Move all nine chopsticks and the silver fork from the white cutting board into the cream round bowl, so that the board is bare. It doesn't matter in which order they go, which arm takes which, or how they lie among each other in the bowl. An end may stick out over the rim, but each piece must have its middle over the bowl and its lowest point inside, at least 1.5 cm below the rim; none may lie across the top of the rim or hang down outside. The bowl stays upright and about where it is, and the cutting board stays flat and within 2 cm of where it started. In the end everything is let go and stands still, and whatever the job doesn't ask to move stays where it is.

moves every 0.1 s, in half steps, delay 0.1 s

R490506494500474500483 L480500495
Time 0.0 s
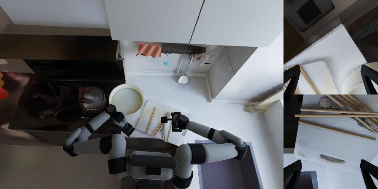C562 R562795346501600501503499600089e615709289 L474796336502600499420502560089e411736294

R479512487500450500483 L459502486
R479512483498438500491 L447508475
R490510490500440498500 L448514462492500498500e480486455
R496508492500440496500e492472494 L454514464492500498500e484496457
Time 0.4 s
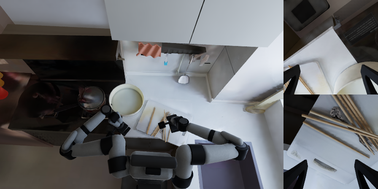C562 R557798344499600502469498595071e615707288 L466794337502600502420500560089e408735290

R491510488500438498500e490474500 L456516466492500500500
R490504498502438498500 L480518467490500498500
R484502501504436500500 L497516478492498498500
R484508493500436500500 L502508492
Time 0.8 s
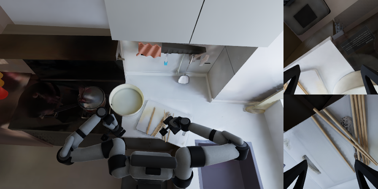C562 R555800341500600501432499573072e613704288 L459795332502600499420502561089e406735283

R485510489500438498500 L502504498
R482510491500438498500 L502504498
R480510491500436500500
R480512491500440500500
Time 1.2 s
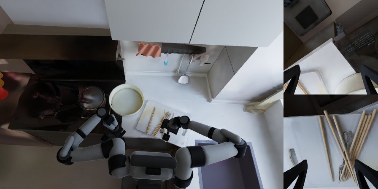C562 R551802338501600500407501536072e612705291 L460796332502600498421503561089e406735283

R478510493502446502500
R484504499502470502500
R492500502500490502500
R500498504
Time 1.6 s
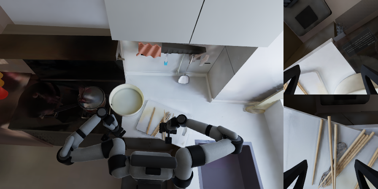C562 R548804336501600500400501508072e611707295 L460796332502600498420503560089e406735283

R500498504
hold
hold
hold
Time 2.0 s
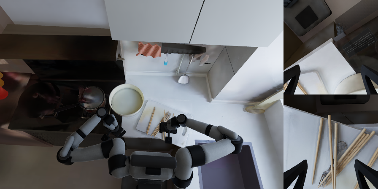C562 R548804336501600500400501507072e611707295 L460796332502600498420503560089e406735283

hold
hold
R498526498500500500463
R496554496500498500463
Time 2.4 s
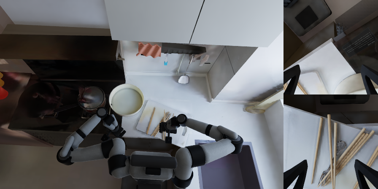C562 R548805337500600501400500507065e611708296 L459796332502600498420503560089e406735283

R490584490500498500475
R485598483
R487582483
R491562488
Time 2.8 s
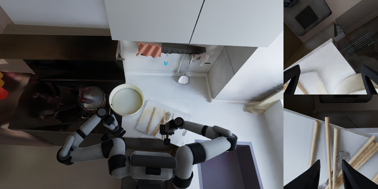C562 R547819336501600501400501506033e609716300 L459796332502600498420503560089e406735283

R494538494
R496526496
R496518494
R500520496
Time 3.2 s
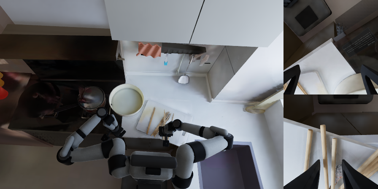C562 R547826336500600501400500505033e608721302 L459796332502600498420503560089e406735283

R498514496
R498508494
R498504496
R498504496
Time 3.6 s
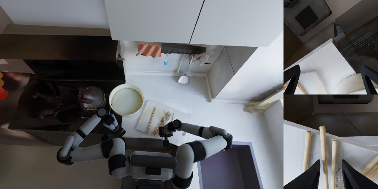C562 R547827336500600501400500505033e608722302 L459796332502600498420503560089e406735283

R498504496
R498504496
R500504496
hold
hold
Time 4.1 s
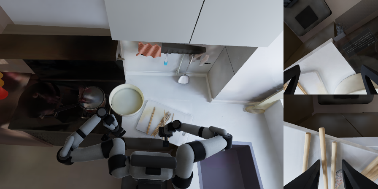C562 R546828336500600501400500506033e608722302 L459796332502600498420503560089e406735283

hold
R500500498500498500467
R500500498500498500467
R500500500500500500480
R500498500500500500490
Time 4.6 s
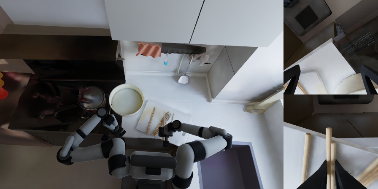C562 R546828336500600501400500505011e608722302 L459796332502600498420503560089e406735283

R500498500500500500490
R500498500500500500490
R498474500
R498450502
R485432519
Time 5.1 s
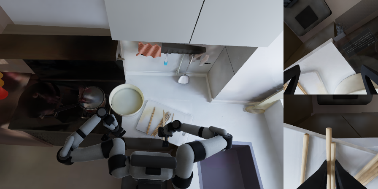C562 R545826335499600501400499505011e608722302 L459796332502600498420503560089e406735283

R482434537
R474452539
R471468531
R485486513
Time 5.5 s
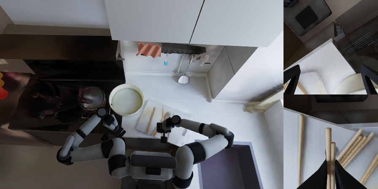C562 R541816340499600501400499506011e607717303 L459796332502600498420503560089e406735283

R498492508
R506496506
R504496506
R504496506
R504496506
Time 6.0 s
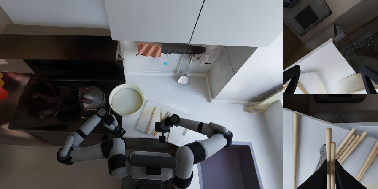C562 R539815341499600501400499506011e607718304 L459796332502600498420503560089e406735283

R502496504
R502496504
R500498502
hold
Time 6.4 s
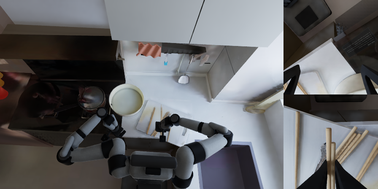C562 R540815341500600501400499506011e606717305 L459796332502600498420503560089e406735283

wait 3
R477494515
R453486528500502502490
R414474552500504506490
R395470561500506508490
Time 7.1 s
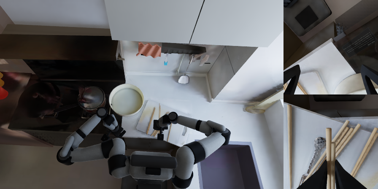C562 R534813345499600500400499506011e603719309 L459796332502600498420503560089e406735283

R381468570502506510490
R381470562500506510490
R381476562500508510490
R381480562500508510490
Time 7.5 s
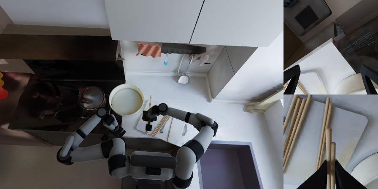C562 R513806360494600502401494511011e591725320 L459796332502600498420503560089e406735283

R379488560498506510490
R377492560498508510490
R377498560500506510490
R375504558500504510490
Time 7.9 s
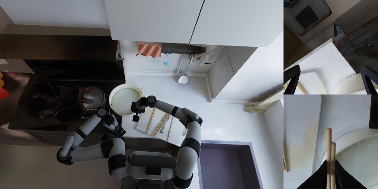C562 R491803374489599504402488518011e573731329 L459796332502600498420503560089e406735283

R386506553500504508490
R394506543500502508490
R419504528500500506490
R439502517500500506490
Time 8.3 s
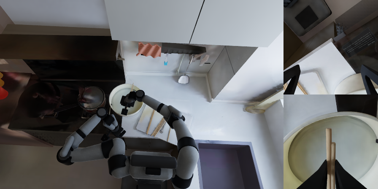C562 R472803386486599505404486522011e551733333 L459796332502600498420503560089e406735283

R464502506
R486506501
R496504496
R498504500
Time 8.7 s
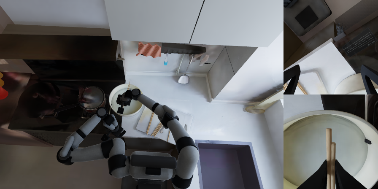C562 R466803388485599505404484522011e543733333 L459796332502600498420503560089e406735283

R498506500
R498504500
hold
hold
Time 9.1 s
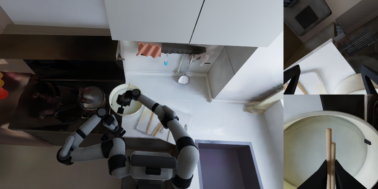C562 R466803388484599505404483522011e543733332 L459796332502600498420503560089e406735283

hold
R504526500
R506552498
R504576496
R498582494
R490560492
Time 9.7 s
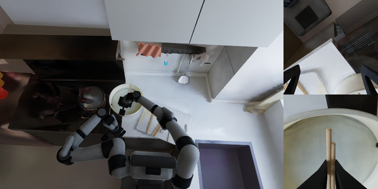C562 R468815389485599506404484522011e540736332 L459796332502600498420503560089e406735283

R486540491
R486516495
R490504494
R494498496
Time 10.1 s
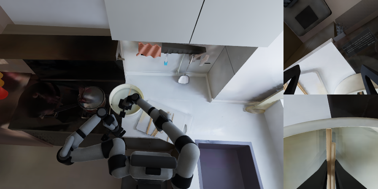C562 R468822388484599505404484522011e535737330 L459796332502600498420503560089e406735283

R496496500
R498496500
hold
R498496500
hold
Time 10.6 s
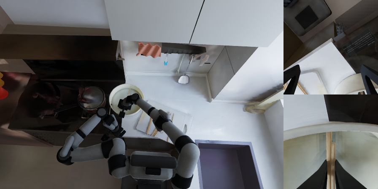C562 R466822387484599505404483522011e534737330 L459796332502600498420503560089e406735283

hold
hold
hold
hold
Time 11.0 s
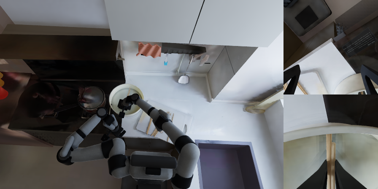C562 R466822387483598505404483521011e534737330 L459796332502600498420503560089e406735283

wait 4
R500498500500500500535
R500496500500500500535
R500466502500500500529
R502436502500500500509
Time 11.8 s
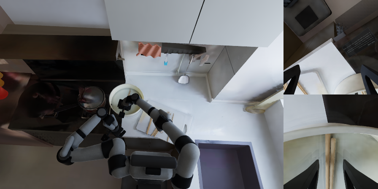C562 R466820387482598504404482521040e537737331 L459796332502600498420503560089e406735283

R532406494500504496500
R563398481500510494500
R612440465500516490500
R642484457497522486500
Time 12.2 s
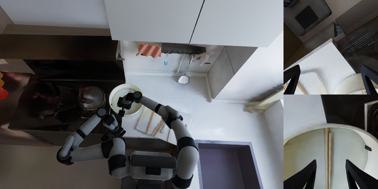C562 R470802382482598504404481523044e553733332 L459796332502600498420503560089e406735283

R656516447493526484500
R652516447495528486500
R642514445497526488500
R635520443495524488500
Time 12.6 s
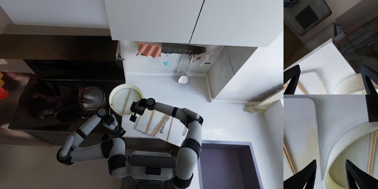C562 R497803370491600503408491538044e578727327 L459796332502600498420503560089e406735283

R634532446496524490500
R630538446498524492500
R618538450498520492500
R608536457500514494500
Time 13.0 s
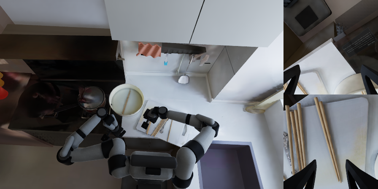C562 R522810357498600500414499552044e595722317 L459796332502600498420503560089e406735283

R577524474502508498500
R555518479
R526508493
R504504496
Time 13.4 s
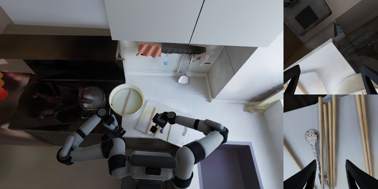C562 R537814352501600500418501557044e603719309 L459796332502600498420503560089e406735283

hold
hold
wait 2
R498526506
R500552508
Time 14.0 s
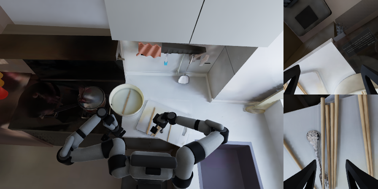C562 R537814352501600500418500557044e603719309 L459796332502600498420503560089e406735283

R502564504
R496556498498500500500
R494538496
R494526494
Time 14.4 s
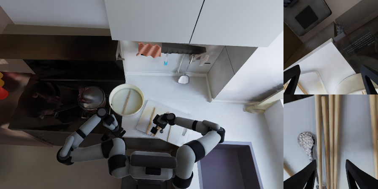C562 R538824354501600501418500557044e601725311 L459796332502600498420503560089e406735283

R498520496
R500520498
R500516496
R498510496
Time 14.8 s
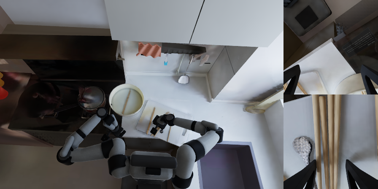C562 R538827354501600501418500557044e600727311 L459796332502600498420503560089e406735283

R498504498
R498504498
R498504498
R498504496
R500504498
hold
R500504498
R500506498
R500504500
R500504498
R500504500
R500504500
R500504500
R500504500
R500504500
R500504500
R500504500
R500504500
R500504500
R500504500
R500504500
R500504500500502500460
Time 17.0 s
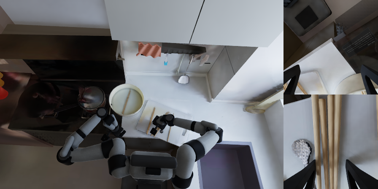C562 R537828353501600500418500557044e600728311 L459796332502600498420503560089e406735283

R500504500500502500460
R504504496500500500469
R506504496500500498484
R504504496500500498484
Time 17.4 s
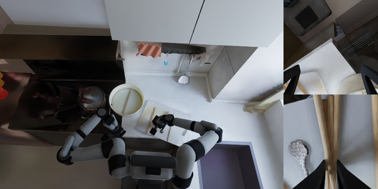C562 R536828354500600501417499556016e600728312 L459796332502600498420503560089e406735283

R502504496498500500484
R502478496
R502454498
R485434515
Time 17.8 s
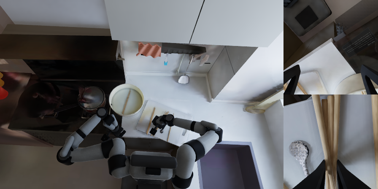C562 R536826352499600500417500557016e600727312 L459796332502600498420503560089e406735283

R470426537
R464442540
R461458532
R477478517
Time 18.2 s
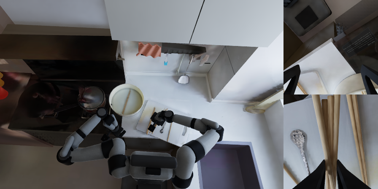C562 R532818357500600500417500556016e600724313 L459796332502600498420503560089e406735283

R493486512
R500488510
R500488510
R500488508
R500488510
R498490508
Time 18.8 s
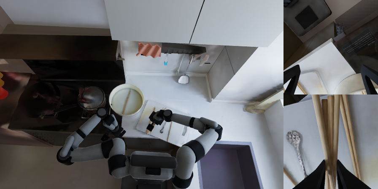C562 R530817357500600500417500556016e598724314 L459796332502600498420503560089e406735283

R498494504
hold
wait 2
R477486515502500502490
R453474528
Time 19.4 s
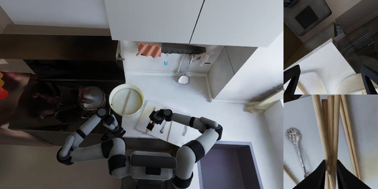C562 R530815359500600500418500557016e597724315 L459796332502600498420503560089e406735283

R416456552506500508490
R401450563508500510490
R387454567509498514490
R383462568509498514490
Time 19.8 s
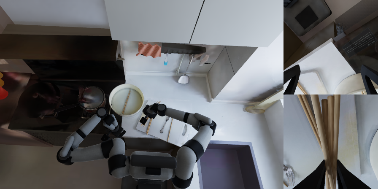C562 R514807369495600505418493557016e590726321 L459796332502600498420503560089e406735283

R381478566509498514490
R377490564509498514490
R375502564509496514490
R373502564509496516490
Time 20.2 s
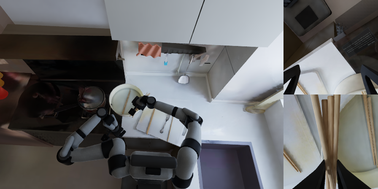C562 R493802385487599512420483558016e573730329 L459796332502600498420503560089e406735283

R375518560507496514490
R377532558505496512490
R415568528502496506490
R448590502500496504490
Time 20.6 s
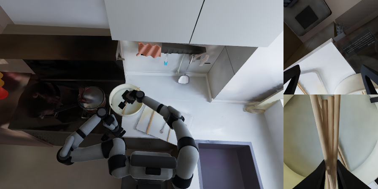C562 R473806399482597516421475557016e550735332 L459796332502600498420503560089e406735283

R473584489
R494566492
R490528494
R484506493
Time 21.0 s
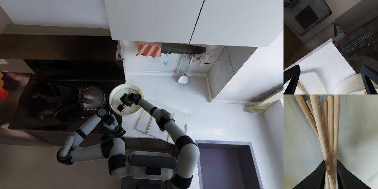C562 R470820399482597516421476557016e538738331 L459796332502600498420503560089e406735283

R488500497
R496502498
R494502496
R496504496
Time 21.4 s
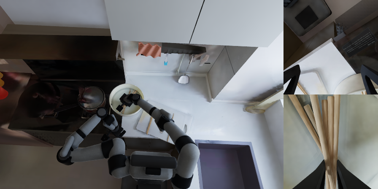C562 R469820399481597516421475556016e537738330 L459796332502600498420503560089e406735283

R496502498
R500504496
hold
hold
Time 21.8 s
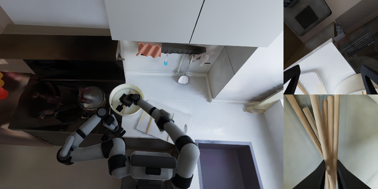C562 R468819398480597516421474555016e537738330 L459796332502600498420503560089e406735283

hold
hold
R502500500500500500514
R500498500500500500513
R500466500500500500511
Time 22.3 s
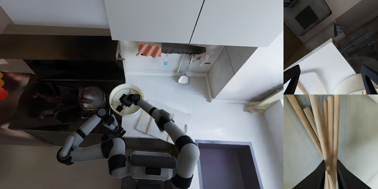C562 R468820398480597516420474555022e539738331 L459796332502600498420503560089e406735283

R500434500
R535408484500496494500
R568402465497492488500
R609446441495486482500
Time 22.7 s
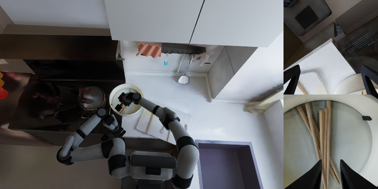C562 R468807393477596514419474552027e549736331 L459796332502600498420503560089e406735283

R633484436495486480500
R641510425493484478500
R635510424491484478500
R625512426493482480500
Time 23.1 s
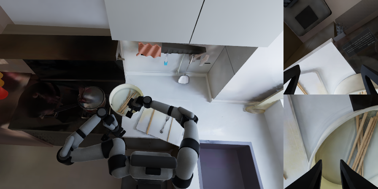C562 R490804378487599507411485543027e572729329 L459796332502600498420503560089e406735283

R618524422493480480500
R607540431495486482500
R593544443497488486500
R564532465500492494500
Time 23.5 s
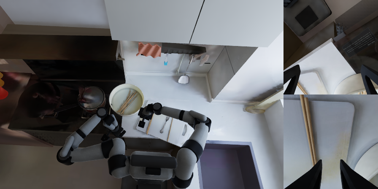C562 R512811362499600500405499532027e586724323 L459796332502600498420503560089e406735283

R543524478
R520508493
R506502498
hold
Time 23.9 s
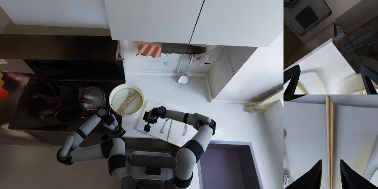C562 R519815358500600500405500530027e591723320 L459796332502600498420503560089e406735283

hold
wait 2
R503522512
R507546522
R507558518
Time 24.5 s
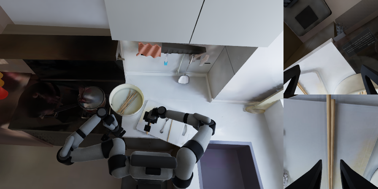C562 R521819360501600501405501530027e590725320 L459796332502600498420503560089e406735283

R500552508
R492532504
R492520502
R496514502
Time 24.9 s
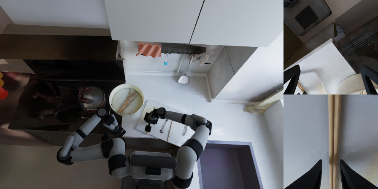C562 R521826361501600500405501530027e588730321 L459796332502600498420503560089e406735283

R496516502
R498510500
R496504500
R496502500
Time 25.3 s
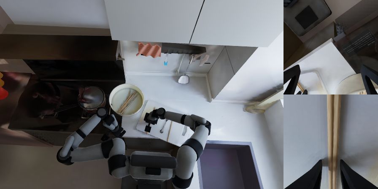C562 R521828361501600501405501530027e587731321 L459796332502600498420503560089e406735283

R496502500
R496502500
R496502500
R496502500
R496502500
R496502500
R496502500
R496502500
R496502500
R496502500
R496502500500500500472
R496502500500500500473
R500504500500502500485
R502504500500502498489
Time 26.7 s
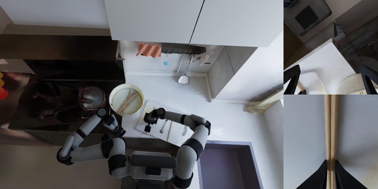C562 R520828361501600501404500530011e587731321 L459796332502600498420503560089e406735283

R502502500500500498489
R500502498500500500489
R500474500
R500448500
R487422513
R482410537
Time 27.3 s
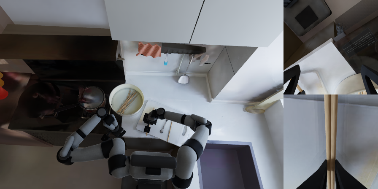C562 R519824359499600499404499529011e588729321 L459796332502600498420503560089e406735283

R480426535
R481450521
R484474509
R492486502
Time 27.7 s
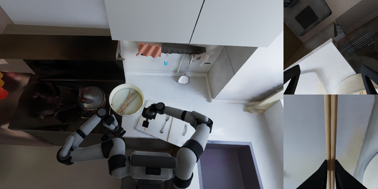C562 R516813365500600501405500531011e587724322 L459796332502600498420503560089e406735283

R498488502
R500490502
R500490502
R500490502
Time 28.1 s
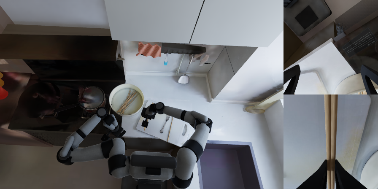C562 R515812365500600501405499530011e587724323 L459796332502600498420503560089e406735283

R500492504
R500496502
hold
hold
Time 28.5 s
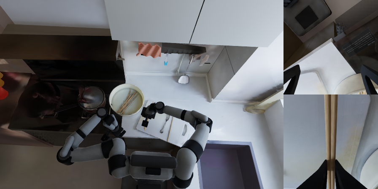C562 R515812366500600501405500530011e586724323 L459796332502600498420503560089e406735283

hold
R479480517500504502490
R456462534502508504490
R415454564506514510490
R392460577507518512490
R378478584505522514490
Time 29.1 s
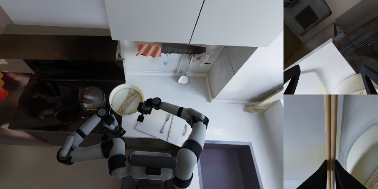C562 R505804375497600504407495536011e579724327 L459796332502600498420503560089e406735283

R371496576503522516490
R373514574505520514490
R371518576505518512490
R400554549502510508490
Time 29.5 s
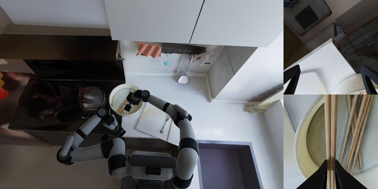C562 R484802394490599509415487551011e558730332 L459796332502600498420503560089e406735283

R427588520500502508490
R458590496
R486572491
R486532491
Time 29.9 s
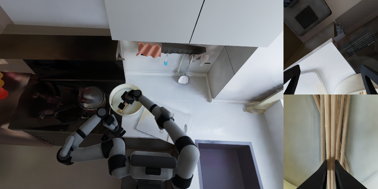C562 R474816400488599510418485554011e536733332 L459796332502600498420503560089e406735283

R480508491
R486500497
R492502498
R494504498
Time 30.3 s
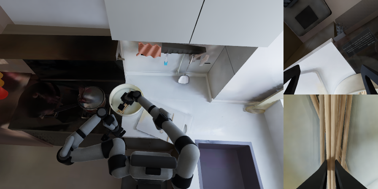C562 R473818399487599510417484554011e534734331 L459796332502600498420503560089e406735283

R496506498
R498504498
hold
hold
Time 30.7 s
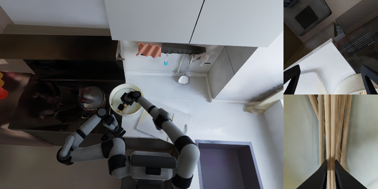C562 R472818399487599510417484554011e534734331 L459796332502600498420503560089e406735283

hold
hold
R500498502502500500540
R500496500500500500540
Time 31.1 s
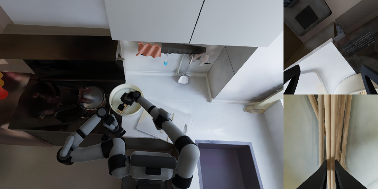C562 R472819399486599510417483553014e534734331 L459796332502600498420503560089e406735283

R502464500500500500540
R508436502500500498534
R548414492504498496521
R585416474502498494510e645464511
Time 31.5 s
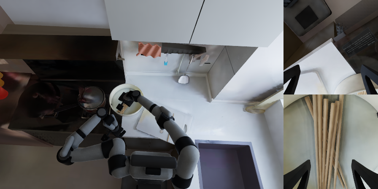C562 R469810396483598509416481551066e540731332 L459796332502600498420503560089e406735283

R634460454497498488500
R660496454497502486500
R657514440495498486500
R645508439495494488500
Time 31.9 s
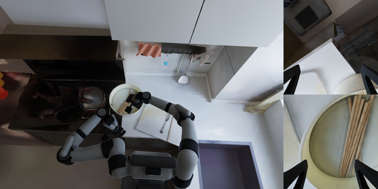C562 R490802385487599507413485548071e567725331 L459796332502600498420503560089e406735283

R637506443498494490500
R635512443498492490500
R633522436496492490500
R631526438496492490500
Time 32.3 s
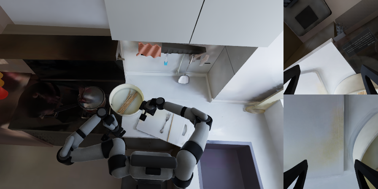C562 R519806371494600503410493543071e588717321 L459796332502600498420503560089e406735283

R631528440498492490500
R631530440498494490500
R617528442498496492500
R606524449500496494500
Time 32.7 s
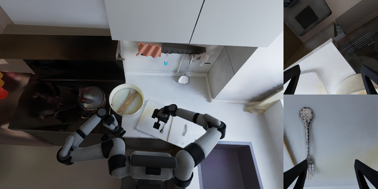C562 R540811360499600501408498538071e599712312 L459796332502600498420503560089e406735283

R576516464
R557510475
R528502491
R510500494
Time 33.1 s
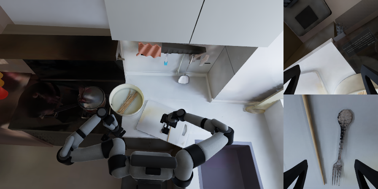C562 R553815353500600501407500538071e604709305 L459796332502600498420503560089e406735283

R504498498
R504498500
R504500500
R504500498
R504500498
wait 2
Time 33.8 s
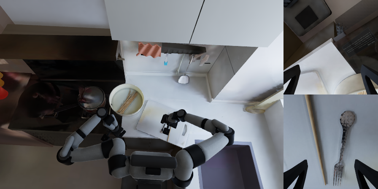C562 R554815353501600501407500537071e605709305 L459796332502600498420503560089e406735283

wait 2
R507524512
R513548521
R511560520
R496556508
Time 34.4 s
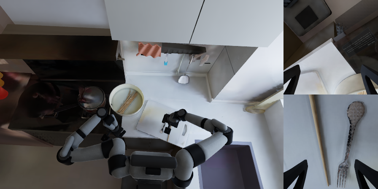C562 R557820355502600502407501537071e604711306 L459796332502600498420503560089e406735283

R488538505
R492526504
R494520502
R494518504
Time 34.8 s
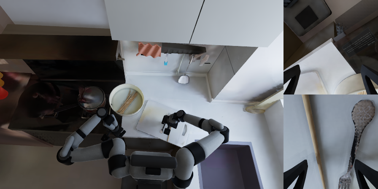C562 R557826356501600501407501536071e603716309 L459796332502600498420503560089e406735283

R494512502
R494506504
R496504504
R496504504
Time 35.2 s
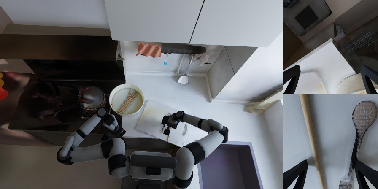C562 R557828355501600500407501536071e602717309 L459796332502600498420503560089e406735283

R496504504
R494504504
R496502504
R496502502
R496502502
R496502502
R496502502
R496502500
R496502502
R496502502
R496502500
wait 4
R498502500500500500460
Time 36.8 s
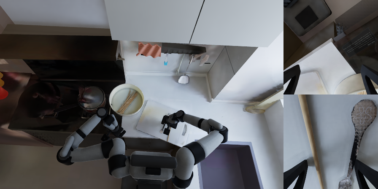C562 R556828356501600501407501536071e602718309 L459796332502600498420503560089e406735283

R498502500500500500460
R504502498498500498460
R510502498498500498462
R506500498500500498477
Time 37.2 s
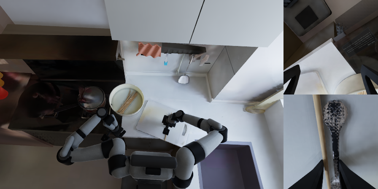C562 R555828356500600501407499536015e602718310 L459796332502600498420503560089e406735283

R504500498500500498493
R500500498500498500493
R500500498500498500493
R500476498
R498450500
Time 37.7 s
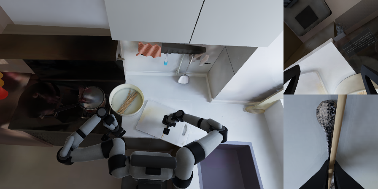C562 R555828356500600501407499536007e602717309 L459796332502600498420503560089e406735283

R481432515
R467428532
R459446532
R459464526
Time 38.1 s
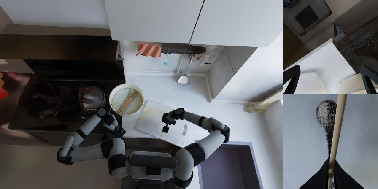C562 R553818358501600501407501537007e602713309 L459796332502600498420503560089e406735283

R475484511
R488490507
R496492506
R496492506
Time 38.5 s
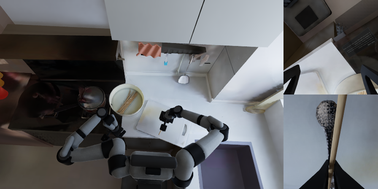C562 R549816360501600501407500536007e601712310 L459796332502600498420503560089e406735283

R496490506
R498492506
R498494504
hold
hold
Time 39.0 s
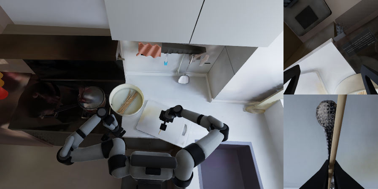C562 R549815360500600501407500536007e600712311 L459796332502600498420503560089e406735283

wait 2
R473490517500504500493
R445482533500508502493
R404468555504512506493
R387466561504516508493
R375466566504520510493
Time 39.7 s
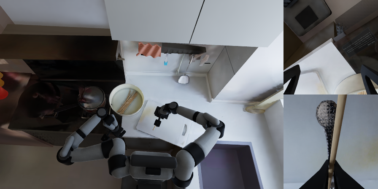C562 R536810368499600502409498542007e595714316 L459796332502600498420503560089e406735283

R373470566504520510493
R373482562504522510493
R371488562504522510493
R367496560502520510493
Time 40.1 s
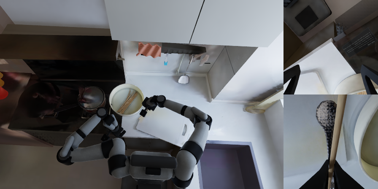C562 R510802385493599509419489557007e579720326 L459796332502600498420503560089e406735283

R367500560502518510493
R367510562502516508493
R365516562502512506493
R398554539500504504493
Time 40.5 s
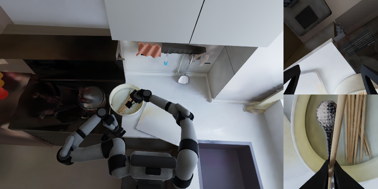C562 R489802398489599513427484566007e560726332 L459796332502600498420503560089e406735283

R426586512
R462588496
R486570493
R488532493
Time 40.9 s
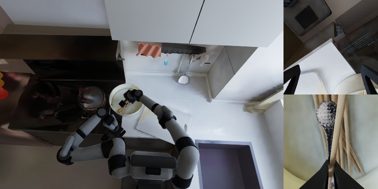C562 R479815403490599512428485568007e539732332 L459796332502600498420503560089e406735283

R484510493
R488502497
R494504498
R496506498
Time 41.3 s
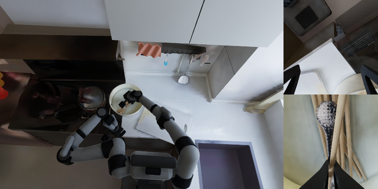C562 R478817402489599512428484567007e537733332 L459796332502600498420503560089e406735283

R496506498
R496504498
hold
hold
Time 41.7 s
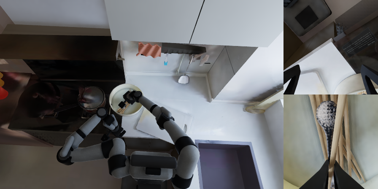C562 R477817402489599512427483567007e537733331 L459796332502600498420503560089e406735283

hold
hold
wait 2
R500498500500500500540
R500496500500500500540
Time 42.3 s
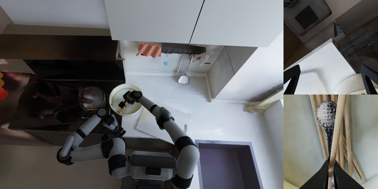C562 R477817402489599512427483567011e537733331 L459796332502600498420503560089e406735283

R500472500500500500540
R500446500500500500526
R512408495502498498513
R527392487502496496505
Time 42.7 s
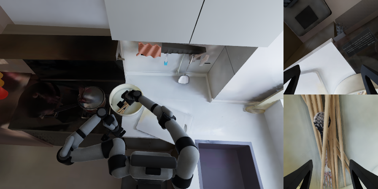C562 R474810400485598512426481565058e541731332 L459796332502600498420503560089e406735283

R546402456502488496500
R559420433502484494500
R564448425500486494500
R561458437500490494500
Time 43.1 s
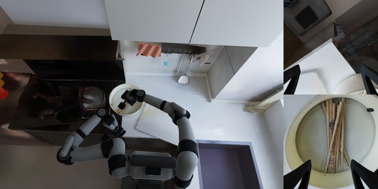C562 R478792389484598511420480556060e559721333 L459796332502600498420503560089e406735283

R546470456500494496500
R533480468
R521492485
R516500495
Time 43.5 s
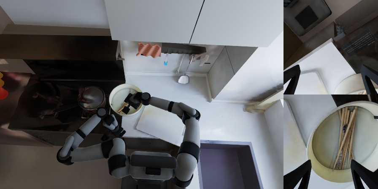C562 R484787380484598511417481552060e569716331 L459796332502600498420503560089e406735283

R510502500
R510502500
R510502498
R510502498
R506502500
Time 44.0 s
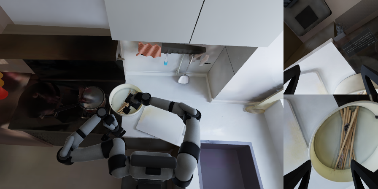C562 R485787380484598511417481553060e570715330 L459796332502600498420503560089e406735283

hold
hold
hold
hold
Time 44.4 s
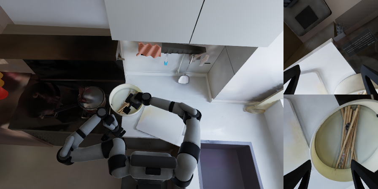C562 R486787380485598511417481553060e570715330 L459796332502600498420503560089e406735283

hold
hold
hold
hold
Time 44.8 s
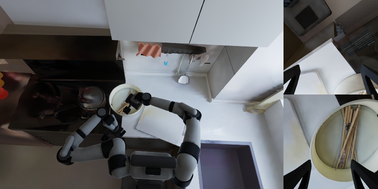C562 R486787380485598511417482553060e570715330 L459796332502600498420503560089e406735283

hold
hold
hold
hold
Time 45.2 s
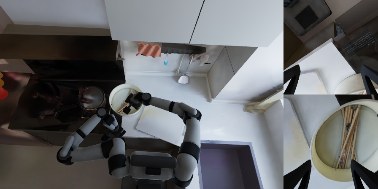C562 R486787380485598511417482553060e570715330 L459796332502600498420503560089e406735283

done
